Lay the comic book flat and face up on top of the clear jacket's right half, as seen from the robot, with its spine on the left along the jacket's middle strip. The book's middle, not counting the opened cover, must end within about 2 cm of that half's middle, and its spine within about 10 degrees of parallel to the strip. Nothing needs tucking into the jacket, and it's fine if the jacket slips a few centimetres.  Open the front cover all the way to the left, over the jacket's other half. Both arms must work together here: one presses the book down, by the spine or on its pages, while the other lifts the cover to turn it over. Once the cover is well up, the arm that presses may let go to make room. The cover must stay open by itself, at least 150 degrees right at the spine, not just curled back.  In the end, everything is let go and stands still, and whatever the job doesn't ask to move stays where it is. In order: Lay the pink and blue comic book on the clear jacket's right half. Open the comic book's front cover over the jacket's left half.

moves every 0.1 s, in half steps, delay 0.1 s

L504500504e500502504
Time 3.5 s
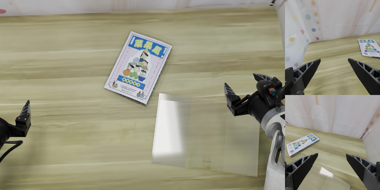C575 R565732320472560575594501535080e568717199 L416729307515557581598500482080e441719191

L517498517502506498500e497504512
L538496536506514496500e492510526
L557496556510520497500e490512537
L576494567512526497500e485514547
L593488576514532499500e482516559
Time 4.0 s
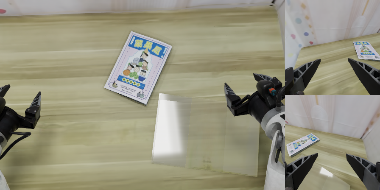C575 R565732320472560575594501535080e568717199 L425728315525553581596499471080e440721196

L609484581514538499500e480516571
L627482582516544501500e477512581
L637480579518546505500e477508587
L648482569515550509500e474502593
L651486557515552515500e472494596
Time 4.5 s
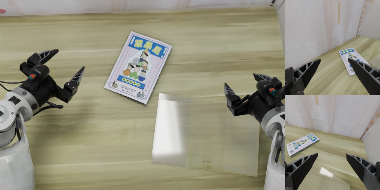C575 R565732320472560575594501535080e568717199 L461724336556543571575508435080e434723217

L647494545517552521500e472486598
L638506531514554525500e472478596
L623520520512552529500e472470596
L601534514512548533500e472464592
L578548507512546539500e472458588
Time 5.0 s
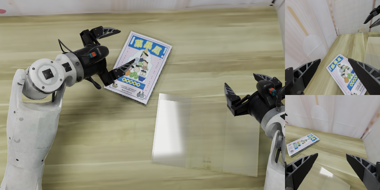C575 R565732320472560575594501535080e568717199 L494728343574551545533531411080e426717241

L550558505509544543500e473452582
L520566507507540543500e473446576
L491568511507534545500e474444567
L467568516507528545500e476444559
L451560519505524542500e477446551
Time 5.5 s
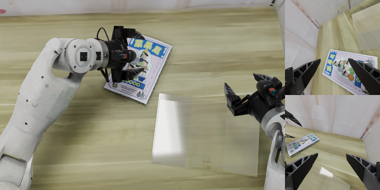C575 R565732320472560575594501535080e568717199 L499745345561575525487541410080e420705259

L435554522504518540500e479448543
L428542524504514536500e482452535
L429534522502512530500e484460527
L437524520503508524500e489466521
L449516515501504518500e491476513
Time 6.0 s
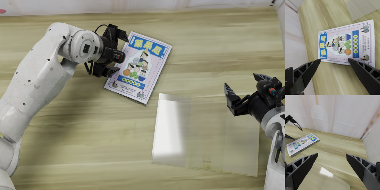C575 R565732320472560575594501535080e568717199 L484755349542589521465536414080e416695267

L469508510501504512500e495486510
L488502505e500494504
L496500502
hold
hold
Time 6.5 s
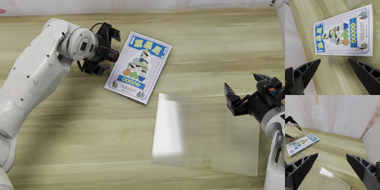C575 R565732320472560575594501535080e568717200 L478757351536591520461534415080e415692269

hold
R498502500e500500502
R492510503498498498500e498504506
R482520507496494496500e495506512
R471526510494492496500e495510518
R465530514494490494500e493512522
R457536515495488490500e490514527
R449540517493486488500e488516531
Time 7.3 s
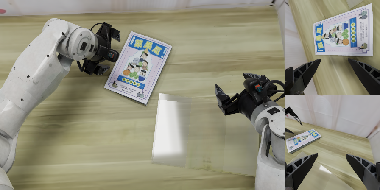C575 R558740322471566570591496542080e567719204 L478757351536591520461534415080e415692269

R441540516491482487500e486516537
R437540518493480486500e485516541
R433538520493480482500e485516541
R431536518493478480500e485514545
R431530520495478478500e483514547
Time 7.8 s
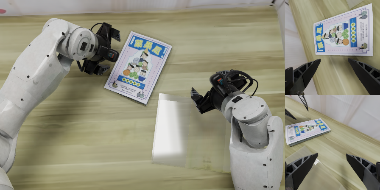C575 R544751325471575559581487556080e563722212 L478757351536591520461534415080e415692269

R435526518495478476500e483512547
R435520518498478474500e483510547
R441514518500478472500e483508545
R445508517500478472500e483506545
R451502519504480472500e485504543
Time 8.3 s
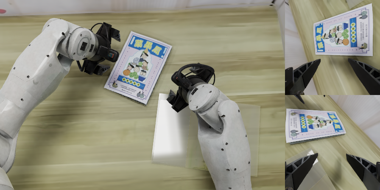C575 R527758329482584551560469573080e559725224 L478757351535591520461534415080e415692269

R455498519506482474500e488502539
R461496516504484474500e488502535
R467492514505486476500e488500533
R471490514507490480500e490500525
R479492511505492484500e491500521
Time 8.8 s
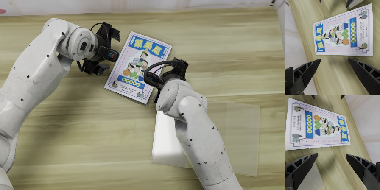C575 R519758332494585553543454578080e557726232 L478757351535591520461534415080e415692269

R483492509503494490500e493500518
R490494505502496494500e495500510
R496496504e498500504
hold
hold
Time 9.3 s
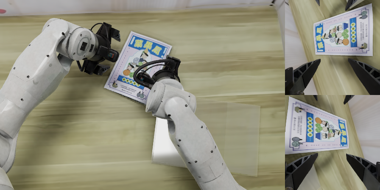C575 R516756333498584554536450579080e555726234 L478757351535591520461534415080e415692269

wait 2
R498504502500498500460 L502504498500498500460
R498506504500498500460 L504508498500496500460
R500510504500498500460e467504482 L506514496500498498460
R500514504500498500460e457504475 L508518495498500498460
R494522494498500502467 L504520494498500500467
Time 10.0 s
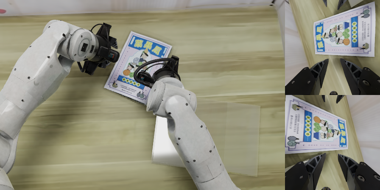C575 R516758335498584555534449579015e552726233 L478758351535591521462534414015e416693269

R496520496498500502486 L504520496500500500485
R500518498 L504518496
R502514498e473500482 L504518496
R502514498e469500480 L504516496
R494514494 L502516494
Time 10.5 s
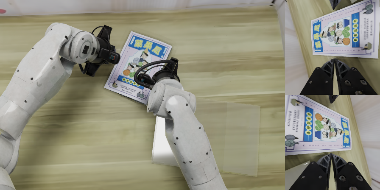C575 R516761335497584555534449579000e548726230 L478762351535591521463535414000e416694269

R498512496 L502514496
R500508498 L502510496
R502510498 L504510496
R502510500 L504512496
R502512498e485500489 L504516496
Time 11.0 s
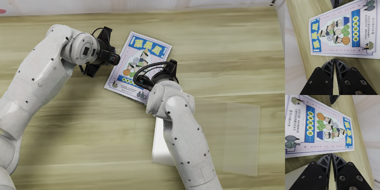C575 R516764334497584554534450579000e545726228 L478764351535591521463535414000e417694268

R500510498e483500489 L502514496
R498512496 L502512494
R500512498 L504512496
R502508498 L504510496
R500506498 L504510496
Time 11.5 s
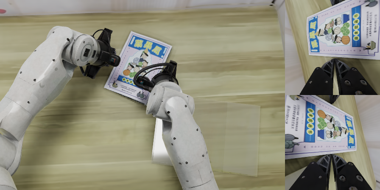C575 R516766334497584554534450579000e543726227 L478766351535591521463535414000e417695268

R502508500 L502510496
R500508498 L502512496
R502508498 L502512494
R502508496 L502512492
R502508496 L500512492
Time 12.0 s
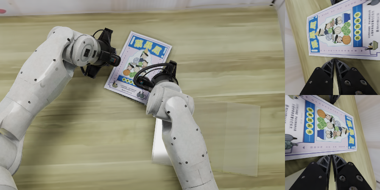C575 R516766335497584555534449579000e543726227 L479766351536591522463535414000e418695268

R502508496 L500512492
R502508496 L500512492
R502508494 L500512492
R502508494 L500512492
R502508494 L500512492
R502508494 L500512492
R502508494 L500512492
R500508494 L500512492
R502508494 L500512492
R502508494 L500512492
R502508494 L500512492
R500506496 L503508490
R498504498 L505506490
R496502500 L509502489
R494500500 L509502489
R492502500 L511502491
R490502501 L510502493
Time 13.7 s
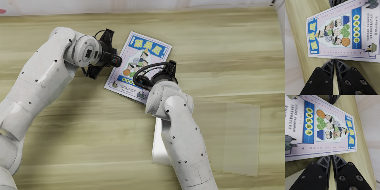C575 R516766335497584554535450579000e543726228 L480766350536591521463535414000e418695268

R490502501 L510502493
R492502502 L510504493
R494502500 L508504493
R494502500 L508504495
R494502500 L506502496
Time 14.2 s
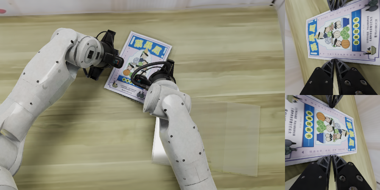C575 R514766336497584554535450579000e542726228 L481766350535591521463535414000e418695268

R496502498 L504502496
R496502498 L504502496
R496502498 L504502496
R496502498 L504502496
R496502498 L504502496
L504502496
L504502496
L504502496
L504502496
L504502496
L504502496
L504502496
L504502496
R496502498 L504502496
R496502500 L506502496
R494502500 L506502496
R494502500 L506502496
R494502498 L506502494
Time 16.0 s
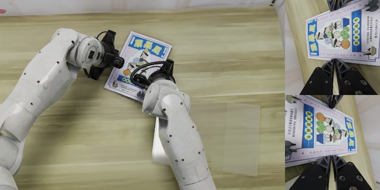C575 R514766336498584555535450579000e542726229 L481766350535591522463535414000e418696268

R494502498 L506502494
R494502498 L506502494
R494502498 L506502494
R494502498 L506502494
R494502498 L506502494
R494502498 L506502494
R494502498 L506502494
R494502498 L506502494
R494502498 L506502494
R494502498 L506502494
R494502498 L506502494
R494502498 L506502494
R494498498 L506498496
R494494498 L506494496
R496488498 L506488494
R496482498 L508482497
R500474500 L512476497
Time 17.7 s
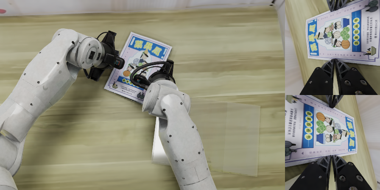C575 R514766335498585553535451580000e542726229 L481766349534592521462534414000e418695268

R504472500 L514474497
R502480500 L512482499
R498488502e490500495 L510490501
R496492504e488500495 L506492502
R494492504 L506492502
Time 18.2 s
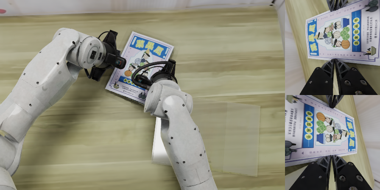C575 R515763334498585553534451580000e542726228 L482763348535591521462534414000e417695268

R496492504 L506492502
R496492504 L506492502
R496492504 L506492502
R496492504 L506494500
R496494502 L506498498
R496494502 L506498498
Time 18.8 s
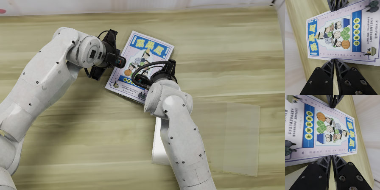C575 R515763334498584554535450580000e542726228 L482762348535591521463534414000e417695268

R496496502 L506498498
R496496502 L506498498
R496496502 L506498498
R496496502 L506498498
R496496502 L506498498
R496496502 L506498498
R496496502 L506498498
R496496502 L506498498
R506494496 L515496491498500498500
R515494489 L523494483498500496500
R521494485502496500500 L529496478498500494500
R515496487 L523498481
R515496487 L525498482498502494500
R517496487 L527496480498500494500
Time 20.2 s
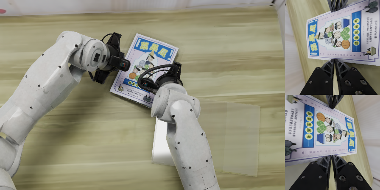C575 R519762332497584554534450580000e545726224 L486762345537591521464534413000e417696267

R521496483500496500500 L530496476496500494500
R519496483 L527496478496502494500
R519496483 L527496478
R521496483500496500500 L529496478498500494500
R521496483 L532498476498500494500
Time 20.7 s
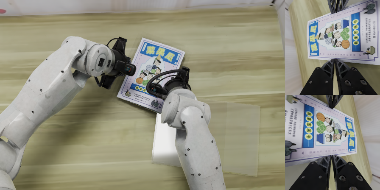C575 R525761328496584554532449580000e548726220 L491761341540590519466534412000e417697266

R521496483500496500500 L530498476498500494500
R515498487 L523496481
R515498487 L525498482498500496500
R517498485500496502500 L527498480498500494500
R521498483 L532498476498502494500
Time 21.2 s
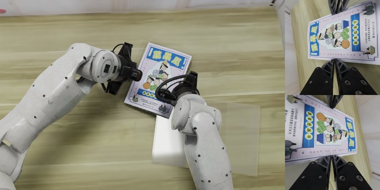C575 R530761324495584554530450581000e552725216 L496761337542588519468534412000e417699264

R521498483500496500500 L530498476496500494500
R519498485 L529498478496500494500
R519498485 L529498478498500494500
R521498483500496500500 L530498476498500494500
R521498483e529490480 L530498474498502494500
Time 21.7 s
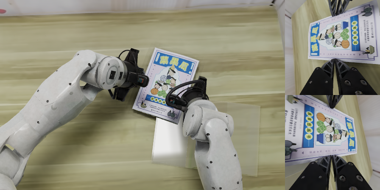C575 R536761320493584554529450582000e556724211 L502761332546587518471534411000e418701263

R521498483502496500500 L532498476498502494500
R521496483 L532498476498500494500
R513498487 L523500481
R513498489500496500500 L521500481498502496500
R517498487 L525498480498502494500
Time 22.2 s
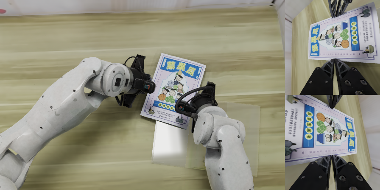C575 R541761317492584554527450582000e561722206 L507761328549586518472534410000e419703261

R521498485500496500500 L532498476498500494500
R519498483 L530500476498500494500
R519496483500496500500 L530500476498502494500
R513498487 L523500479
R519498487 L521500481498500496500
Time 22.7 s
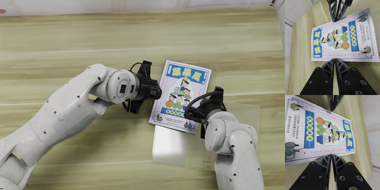C575 R545760313490584553525450583000e564719202 L513760322553583516473534410000e420705259

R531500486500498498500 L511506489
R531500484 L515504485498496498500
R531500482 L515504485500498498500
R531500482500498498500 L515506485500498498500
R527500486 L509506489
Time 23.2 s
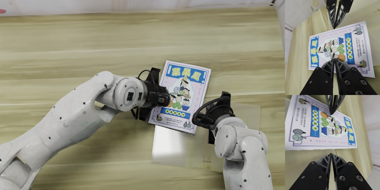C575 R550760309488584553523450584000e566717198 L520760317556581515475534409000e422708258

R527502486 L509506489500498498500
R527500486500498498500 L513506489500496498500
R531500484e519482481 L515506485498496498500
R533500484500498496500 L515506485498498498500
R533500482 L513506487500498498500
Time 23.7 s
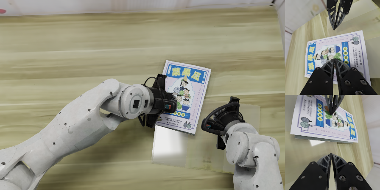C575 R556760305487584553521450584000e569713193 L525760313559579515478534409000e424710256

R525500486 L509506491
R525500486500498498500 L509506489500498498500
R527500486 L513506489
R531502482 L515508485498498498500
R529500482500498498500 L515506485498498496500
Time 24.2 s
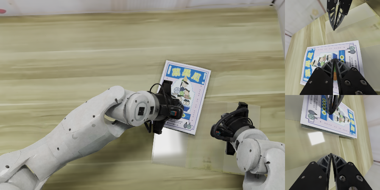C575 R561761302486584553520450584000e570710189 L530760309562577515479534408000e425712254

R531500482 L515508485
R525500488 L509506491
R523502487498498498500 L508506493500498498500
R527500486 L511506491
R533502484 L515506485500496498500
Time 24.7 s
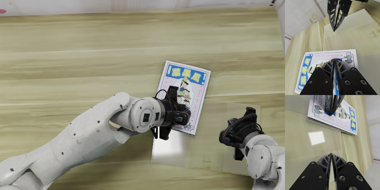C575 R566760298484584553518450585000e571707185 L535760304564575514481534408000e428714251

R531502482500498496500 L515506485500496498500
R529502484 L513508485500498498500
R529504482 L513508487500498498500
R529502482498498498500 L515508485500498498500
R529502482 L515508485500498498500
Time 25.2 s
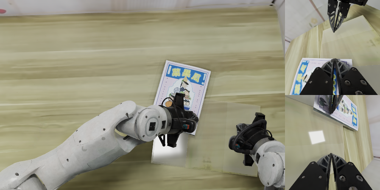C575 R571761295484583553516450585000e572704182 L540760300567573515483534408000e430716249

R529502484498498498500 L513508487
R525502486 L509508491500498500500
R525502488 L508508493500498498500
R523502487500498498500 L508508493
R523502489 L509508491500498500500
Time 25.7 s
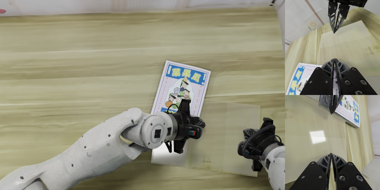C575 R576761291483584552514450585000e573701180 L545760296569570515485534407000e432717247

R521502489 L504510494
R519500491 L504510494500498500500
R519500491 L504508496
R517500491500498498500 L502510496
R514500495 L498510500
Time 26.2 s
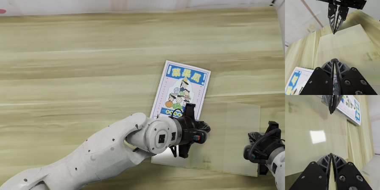C575 R579761289482583552513450585000e574699179 L548760293571569515486534407000e434719245

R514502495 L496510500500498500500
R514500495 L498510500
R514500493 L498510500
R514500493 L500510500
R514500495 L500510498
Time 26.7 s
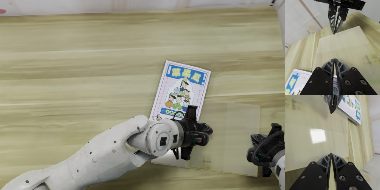C575 R581761288482584552513450586000e574698178 L550760292572568515486534407000e434719244

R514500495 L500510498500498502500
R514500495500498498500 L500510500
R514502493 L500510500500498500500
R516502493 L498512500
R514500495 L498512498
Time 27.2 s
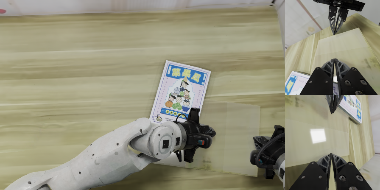C575 R583761286481583552512450586000e574697177 L552760290573567515487534407000e436720243

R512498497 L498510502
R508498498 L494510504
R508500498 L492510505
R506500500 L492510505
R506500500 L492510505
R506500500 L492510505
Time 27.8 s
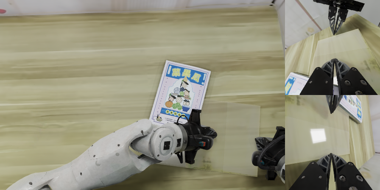C575 R584761286482584552512450586000e574697177 L552761290573567515487534407000e436720243

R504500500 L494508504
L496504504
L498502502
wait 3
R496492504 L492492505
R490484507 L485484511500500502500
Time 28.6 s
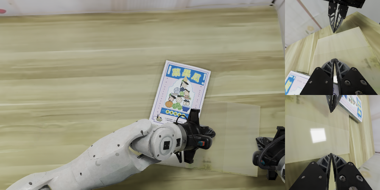C575 R585761286482584552512450586000e574697177 L551762290572568515487534407000e436720243

R483478513500500500500 L485474517502498504500
R485480513 L489476513
R481484515502500500500 L487480515502502502500
R479488515 L483486517502502504500
R477488515500502500500 L481484523504500504500
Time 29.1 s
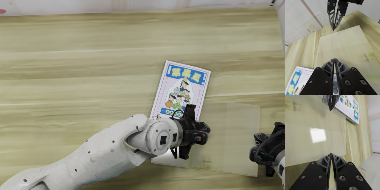C575 R581757288483584552512450586000e575698178 L546758294569571516486534407000e433718246

R477488517 L481484519502500504500
R475486518502502502500 L479484521502500504500
R477486517 L481484521502500504500
R481490513 L485486515
R481492515 L485488515502500504500
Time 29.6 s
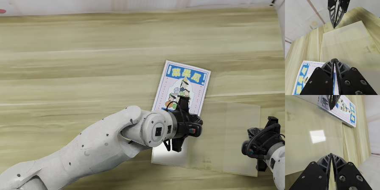C575 R577755291484584552515450585000e575700180 L541756298566574516485534407000e431716249

R479494517500502500500 L481492517
R477494519 L481490521504500504500
R475494518 L479492519504502506500
R477494517502502500500 L479490521504502506500
R477494517 L479492521
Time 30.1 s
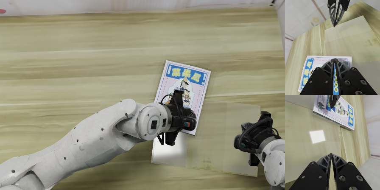C575 R572754295486584552516450585000e575703183 L536755302561577517482535408000e428713252

R475494516 L479492521502500504500
R479494515 L483494515
R479494517502502500500 L483494517502500504500
R479496517 L481498517502500506500
R475496518 L479496523502500506500
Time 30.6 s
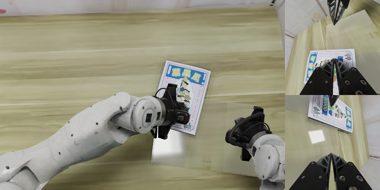C575 R568754298487584552518450585000e575706186 L531754306559579518481535408000e426711255

R477496519500502502500 L477498521502500506500
R477496519 L477496521502500506500
R477496519 L479496521502502506500
R477496517502502500500 L479496523504500504500
R481498513 L481498519502500504500
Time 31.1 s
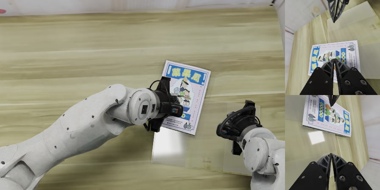C575 R562754302488584553520450584000e574709191 L524754311554582519479535409000e424708258

R479498515 L481498517502500504500
R479498517 L481498521502500504500
R477498517500502500500 L479498521502502506500
R477500517 L479498521502502506500
R477500517 L481498519504500504500
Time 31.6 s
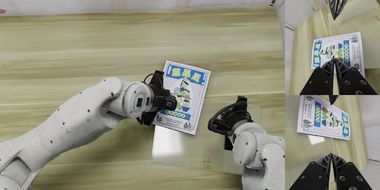C575 R558754305489584553521450584000e574712194 L520754315550584519477534409000e422706259

R483500515500502502500 L481500515502500504500
R483498513 L485500513502502504500
R483498511 L487498515
R485498509502500500500 L489500511502500504500
R487500509 L489500509
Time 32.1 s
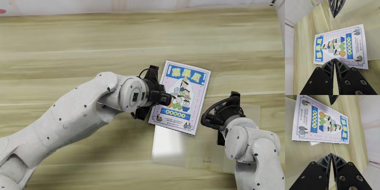C575 R554754308489584553522450584000e573714198 L515755319547586520476535409000e421704261

R487502509 L489500509
R490502507500502502500 L489500509500502502500
R490500507e509502511 L492498507
R490500507e511500511 L494498508502500502500
R492500507 L494500506
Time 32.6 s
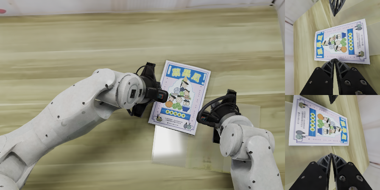C575 R552755310490584553524450583000e573715200 L513755321545587521475534410000e420703262

R492500505 L494500506
R492500505 L494500508500502502500
R490500507500502500500 L494498508
R490500507 L494498508502500502500
R490500507 L494500506
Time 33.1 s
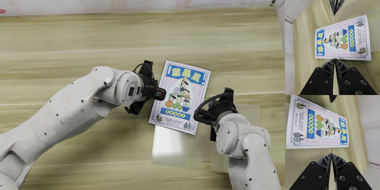C575 R551755311490584553524450583000e574716202 L511755323544588521474534410000e419703262

R492500505 L494500506
R490500505 L494500508500502502500
R490500505 L494498508
R492500503e510498507 L498498504
R496500502e510498505
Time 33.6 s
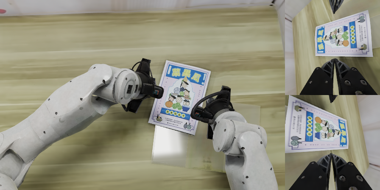C575 R549756312490584553525450583000e573717203 L509756324542588521474534410000e419702262

hold
hold
hold
R498508500 L502506500
R498514500 L502514500
R496518498 L504518496
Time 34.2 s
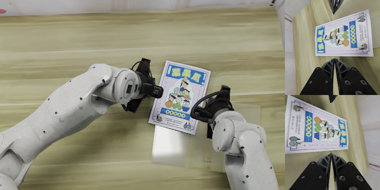C575 R549756313490584554524450583000e574716204 L509756324542588521474534410000e419702262

R496514498 L504514494
R496514498 L504512496
R496514498 L504512498
R498514498 L502514498
R498512498 L502514498
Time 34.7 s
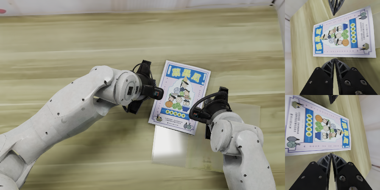C575 R548760313490584554524450583000e573717203 L509760324542588521474534410000e420703262

R496512498 L504512496
R496510498 L504508496
R498510498 L502508498
R498510498 L502510498
R496512496 L504512496
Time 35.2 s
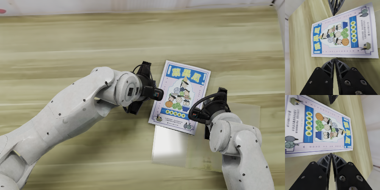C575 R548762313490584554524450583000e573717203 L509762324542588521474534410000e420704261

R496512498 L504512496
R498508498 L502510498
R498508498 L502508498
R498510500 L504510498
R498510498 L504510496
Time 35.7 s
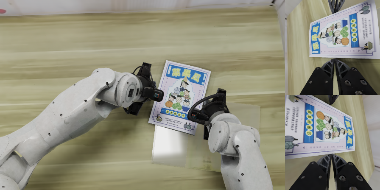C575 R548764313490584554524450583000e572717203 L509764324542588521474534410000e421704261

R498508498 L502508496
R496506498 L502508498
R496506498 L502506498
L504504498
L504502498
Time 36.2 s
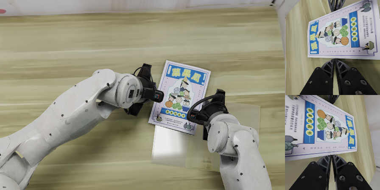C575 R548765313490584553524450583000e572717202 L510765324542588521474534410000e421705261

hold
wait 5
R496500500 L504498498
R492500502 L508498497
R496500502 L506500498
R496498504 L504500498
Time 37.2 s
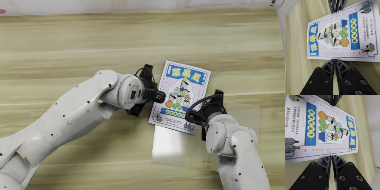C575 R546766313490584553524450583000e572717202 L511766323542588521473534410000e422705261

R494500504 L504500498
R494500504 L506502498
R496500504 L506502498
R494498504 L506500496
R492498502 L506500496
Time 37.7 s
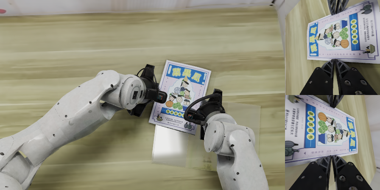C575 R546766313491584553524450583000e571717203 L512766324542588521474535410000e423705261

R492498502 L506500494
R492498502 L506500494
R492498500 L506500494
R492498500 L506498494
R492498500 L506498494
R494498500 L506500494
R494498500 L506500494
R494498500 L506498494
R494498500 L506498494
R494498500 L506498494
R494498500 L506498494
R494498500 L506498496
R494498500 L506498496
R494496500 L506496494
R492492500 L506492494
R494486500 L508486495
R496480502 L508480497
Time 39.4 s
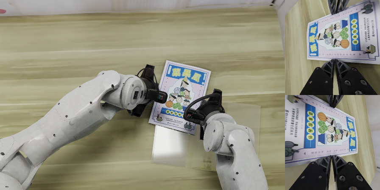C575 R546766313491585553525451583000e571718203 L512766323541589521474534410000e423705261

R500478500 L512476495
R502476498 L517476491
R500486498 L514482493
R496492500 L510488497
R494496500 L508492497
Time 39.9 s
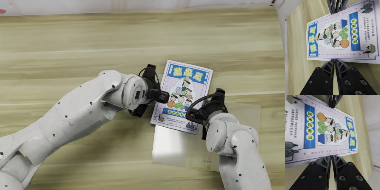C575 R547762313491584553524450583000e572717203 L512763322541589521474534410000e423705262

R494496500 L508492497
R494496500 L508492498
R494496502 L508492498
R494496502 L508492497
R494496502 L508492497
R494496502 L508492498
R494496502 L508492498
R494496502 L508492497
R494496502 L508492497
R494496502 L508492498
R504496494 L519492489
R513494489 L527492482500500496500
R515496485502496500500 L529492480
R515496485 L529494478498500494500
R517496483 L532494476498502494500
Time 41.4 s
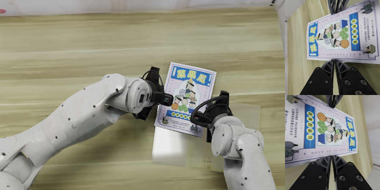C575 R550762310491584554524450583000e573715200 L516762320542588522476534409000e424706261

R517496483500496502500 L532494474498502494500
R511496487 L525492480
R513496487500496500500 L525494480498502494500
R515496487 L529494480500500494500
R517498483500496500500 L532494476498500494500
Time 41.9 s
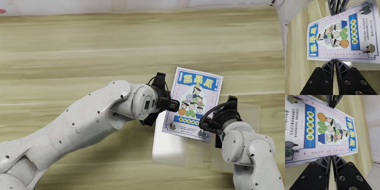C575 R555761307490584553522450584000e575712195 L521762316545587521477534409000e426708260

R517498483 L530494476498502494500
R515496485500496502500 L529494478498502494500
R517496485 L532494476498500494500
R517496483502496500500 L532494476500500494500
R517498483502494500500 L532494474500502494500
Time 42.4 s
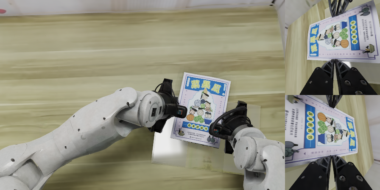C575 R561761303489584553520450584000e577708191 L526762311548585521480534408000e428710258

R509498487 L523494481
R509498489 L523494481498502494500
R513498487500496502500 L527494480498500494500
R517498485 L530494476498500494500
R517498483500496502500 L532494476500502494500
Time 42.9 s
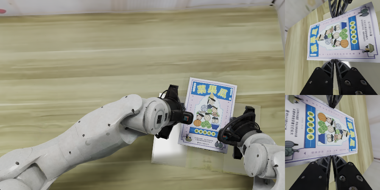C575 R566761299487584553518450584000e578705187 L531762307550584521482534408000e430712256

R511498487 L525494480
R511500487 L525494480498502494500e515514483
R513498487500496502500 L527494478498500494500e517518479
R517500483 L530494474498500494500
R517498485500496500500 L532492476500502494500
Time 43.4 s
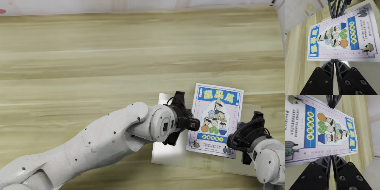C575 R571761296486584552517450585000e578701183 L536762303552583521483534407000e433715253

R509498489 L523494483
R509498489502496502500 L523494483500500494500
R511498487 L525494482498500494500
R513502485500496502500 L528494476498502494500
R511500487 L525494480e517512481
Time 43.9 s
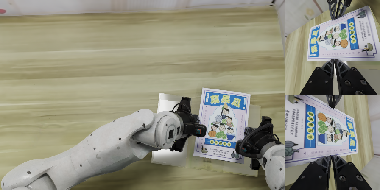C575 R577762292485584552515450585000e578698180 L542762298555581521485534407000e436717250

R507498490 L521494481500500496500e517512479
R506498492 L521492483498500494500
R504498492500496502500 L519494487
R504498492 L519494487
R502496494 L517496489500502496500
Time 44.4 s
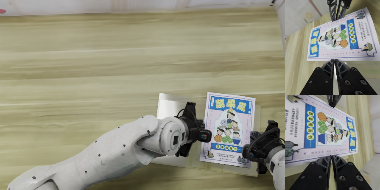C575 R580762289485584551514450586000e579696179 L545762295557580521486534407000e439719246

R502496494 L517496489
R500498496 L515496489e513508483
R500498496502496502500 L515496489500500496500e513510481
R498496498 L513496489
R498496498 L513496491
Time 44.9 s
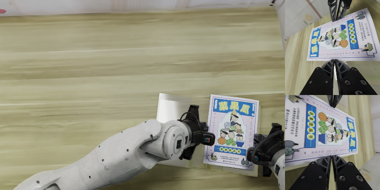C575 R582762288484584551513450586000e579695178 L547763294558579522487535407000e441720244

R500496498 L515494491
R500498496 L515494489
R498498496 L513496489498502496500
R498498498 L513498489e511508481
R500496498502496502500 L513498489e513508479
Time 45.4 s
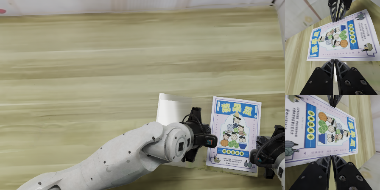C575 R584762286484584551513450586000e579694177 L549762292559578521488534407000e442721243

R500496498 L515496489
R500496498 L515496491
R496496500 L510496493500500496500
R494496502 L506498494
R492496503 L504496494
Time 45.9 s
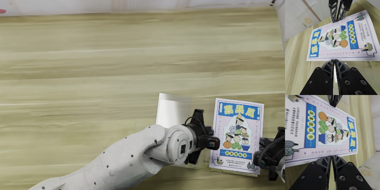C575 R586762285484584551512450586000e579693176 L551762291560577521489534407000e444722240

R492496503 L504494496
R492496503 L504494498
R492496503 L504496498
R492496503 L504496498
R492496503 L504496498
R492496503 L504496498
R492496503 L504496498
R492496503 L504496498
R492496503 L504496498
R492496503 L504496498
R492496503 L504496498
R490500505500496502500 L504502498
R490504505 L502508498
R488502505 L500506496
R488502505 L502506496
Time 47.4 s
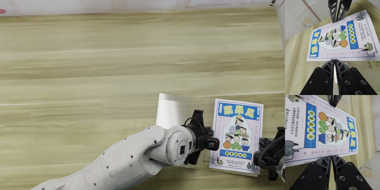C575 R586763285483585551512451586000e580693177 L551763291560577521489535407000e444722239

R490504505 L504506498
R490504505 L504506496
R492502505 L504504496e509504487
R492500505 L504500498e509504487
R492498505 L504498496
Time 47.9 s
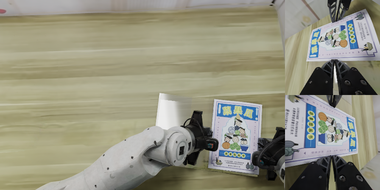C575 R585765285483585550512451586000e579694177 L551765291560577521489534407000e444723238

R496496506 L500496498
R500496504 L496496500
R502494504 L494496502
R508494502 L490496501
R508496500503492510500 L492496502500500496500
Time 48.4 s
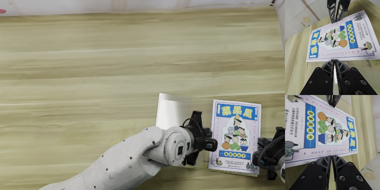C575 R585764286481584551511451586000e580693178 L550765290561577521488534407000e444723237

R508496500505486522500 L494494504498502492500
R512498501503484524500 L496494504498502492500
R512496503503484524500 L496492506500502492500
R514496503505486524500 L496492506499504490500
R516498503505486524500 L494494508499504490500
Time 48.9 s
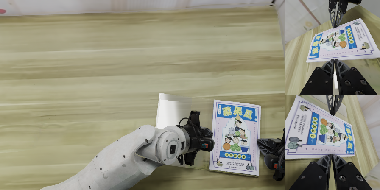C575 R585763285454574549511450586000e588692183 L551762289568571517488534407000e441723235

R516498503503484524500 L491496509500502492500
R514498505503484524500 L492498505498502492500
R512500505501492512500 L494500506
R512500505 L491504509
R504498502 L492506507
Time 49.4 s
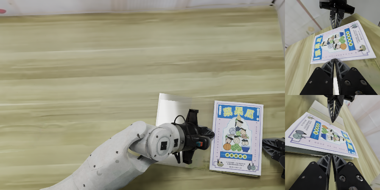C575 R586763285438564546512450586000e595692189 L551761290573567515488534407000e440723234

R506500502 L492506507
R506500502 L492506505
R504498502 L492506505
L494504506
L496504504
hold
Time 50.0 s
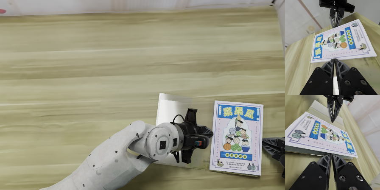C575 R587763286438564546511450586000e595692189 L550761290572567515488534407000e440723234

hold
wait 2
R494500500 L512496499
R488500501 L522494497
R482498501 L528496496
R476498503 L526504498
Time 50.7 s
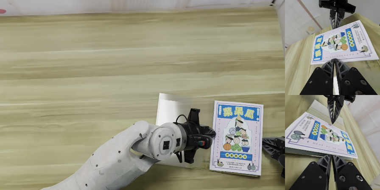C575 R586763286439565545511450586000e595692189 L552761290572567515488534407000e441723234

R480490501 L516510497
R484480501 L508512498
R490478501500500502500 L502512498
R490480499502498504500 L502512496
R490480499502496504500 L502512494
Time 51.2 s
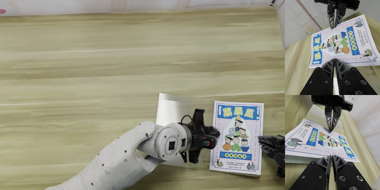C575 R582759286438564545511450586000e594691187 L555763290572567516488534407000e444723235

R488478501500496506500 L500512494
R484476503500496506500 L502506494
R482478503502496506500 L500506494
R480478501502496506500 L500506494
R482478501 L500506494
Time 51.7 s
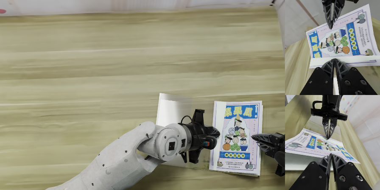C575 R577753287433560544511450586000e596689188 L555763290573567516488535407000e444723234

R480480503500498506500 L500506494
R476480503502496508500 L500506494
R476482503502496506500 L498506496
R474482502502496506500 L498506496
R484490501 L498506496
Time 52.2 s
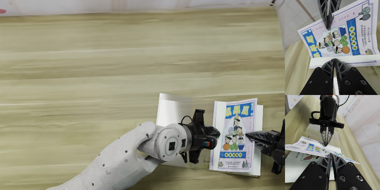C575 R572747288429556542511450586000e596688188 L555764290573567516488535407000e444723234

R484492501500496504500 L498506496
R478488501500496506500 L498506496
R472484502502496508500 L498504496
R478488503502496506500 L498504496
R484492503 L498500496
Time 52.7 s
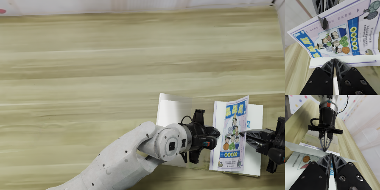C575 R567745288425553540511450586000e597688188 L555764290573567516489535407000e444724234

R484490503 L498496496
R482490503 L498492496
R484490503 L498488500
R484490501 L498486504
R484490501 L498484506
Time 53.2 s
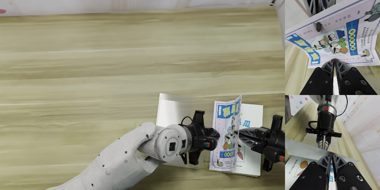C575 R563742289425552540510450586000e597688188 L555763289572568515488533406000e444723234

R484492503 L496484508
R482492503 L496484508
R476492503 L494484508
R474494502 L493484510
R472496504 L493484510
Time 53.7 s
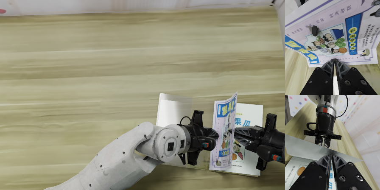C575 R559741289425553540510450586000e596688187 L554762289572568514488533406000e443723234

R472496504 L493484510
R480496503 L485482511
R490498503 L477478513
R494500504 L475476512
R494502502 L475476512
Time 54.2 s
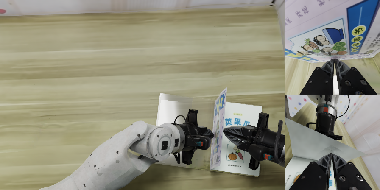C575 R555741290425553540510450586000e595689187 L549760289572568514487533406000e440723234

R492502502 L475476512
R492500502 L475476512
R492500503 L475476512
R494500504 L477478513
R494500504 L477478511504500498540
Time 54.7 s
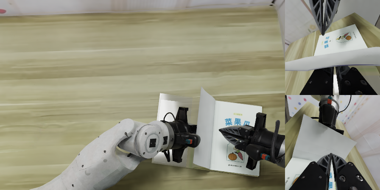C575 R553741290425553540510450586000e594690187 L543758290571568514488533406000e434722233

R492500502 L477476511504500498540
R492500502 L475476510502500498540
R492500502 L475476510502500498540
R494500502 L485480511504500496535
R494500504 L485478511504500496519
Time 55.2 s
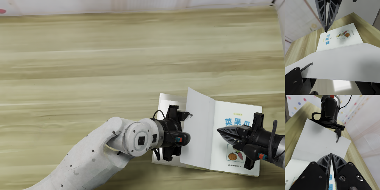C575 R552741290425553540510450586000e594690187 L536755291571569514487533406067e429721233

R494500504 L479478509502500498506
R492500502 L475476510
R492502502 L475476510
R494500502 L485480511
R496500504 L485480509
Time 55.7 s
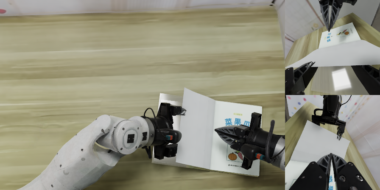C575 R551742290425553540510450586000e594691187 L530753292571569514487533406079e424720232

R494500504 L479478509
R492502503 L475476510
R492502502 L477476509
R494500502 L486480507
R494500502 L488482507
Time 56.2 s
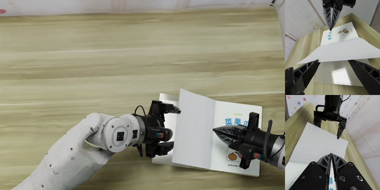C575 R549743290425553540510450586000e593691187 L524751293571569514488533406079e421718231

R494500502 L486482507
R494500502 L483480509
R494500504 L486480507
R494500504 L488480507
R496500502 L490482507
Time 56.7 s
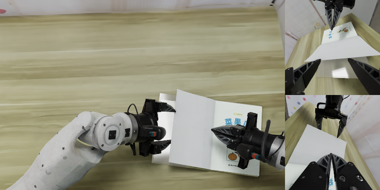C575 R549743290425553540510450586000e593692187 L520749294571569514487533406079e418717231

R496500502 L492484507
R492502502 L494484506
R490502503 L498486504
R488502503 L500486504
R490502503 L500486504
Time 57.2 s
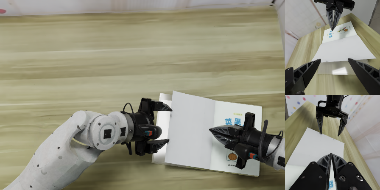C575 R547744290425553540510450586000e593692187 L518748294571569514488533406079e416716230

R490504503 L498486506
R490504503 L498486506
R490502503 L500486504
R490502503 L500486504
R488502503 L500486504
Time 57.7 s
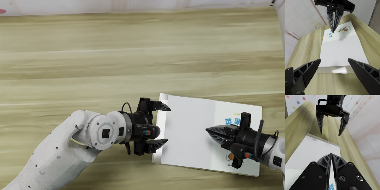C575 R545745291425553540510450586000e592693188 L517748294571569514488533406079e416716230

R488502503 L500486506
R490502503 L500486504
R492502503 L500486504
R494500502 L500486504
L502488504
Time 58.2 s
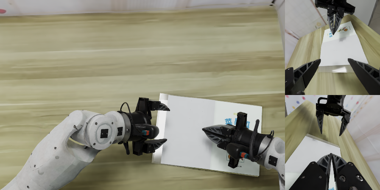C575 R543746291425553540510450586000e592694188 L516748294571569514488533406079e415716230

L502488504
L504488504
L504488504
L502490504
L502492504
L502496504
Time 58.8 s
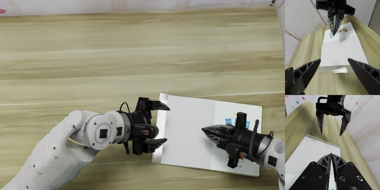C575 R543746291425552540511450586000e591694188 L517746294572568515488534407079e415716230

hold
hold
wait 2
R510496497500500500540
R520492493500500500540
R519496491498500500540
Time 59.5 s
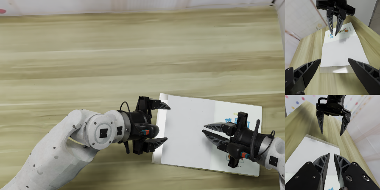C575 R544744291424552541511449585031e592694187 L517746295572568515488534407079e415716230

R517498491498500500540
R519494491498500500535
R519496491498500500519
R519496491500500498505
R519496491
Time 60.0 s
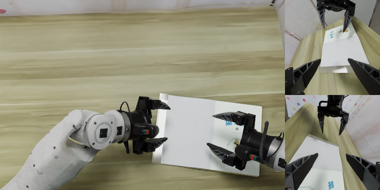C575 R548743289425552540511449586079e592692186 L517746295572568515488534407079e415716230

R515496491
R512496493
R512496493
R512498493
R512498493
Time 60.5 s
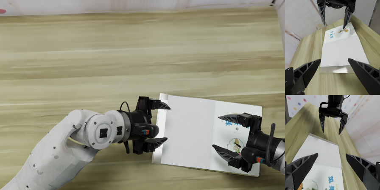C575 R551741288425552540511449585079e592690185 L517746295572568515488534407079e415716230

R510498495
R510500495
R510500495
R512498495
R512498495
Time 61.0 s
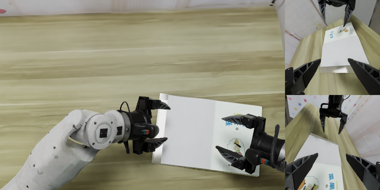C575 R553740287425552541511449585079e593689184 L517746295572568515488534407079e415716230

R510498495
R510498495
R510498495
R512498495
R508500495
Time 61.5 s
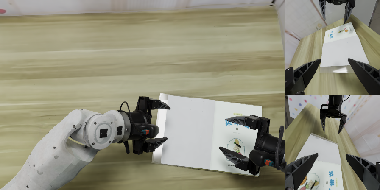C575 R555739286425552541511449585079e593688184 L517746295572568515488534407079e415716230

R504502496
R504502498
hold
hold
hold
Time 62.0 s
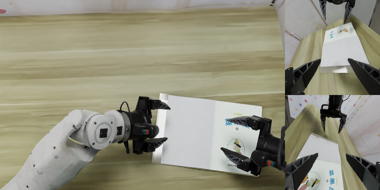C575 R556739286425552540511450586079e593688183 L517746295572568515488534407079e415716230

hold
hold
hold
hold
hold
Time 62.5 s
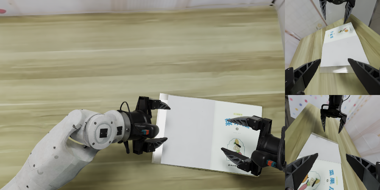C575 R556739286425552540511450586079e593687183 L517746295572568515488534407079e415716230

hold
hold
hold
hold
hold
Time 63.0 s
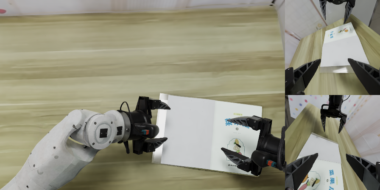C575 R556739286425552540511450586079e593687183 L517746295572568515488534407079e415716230

done
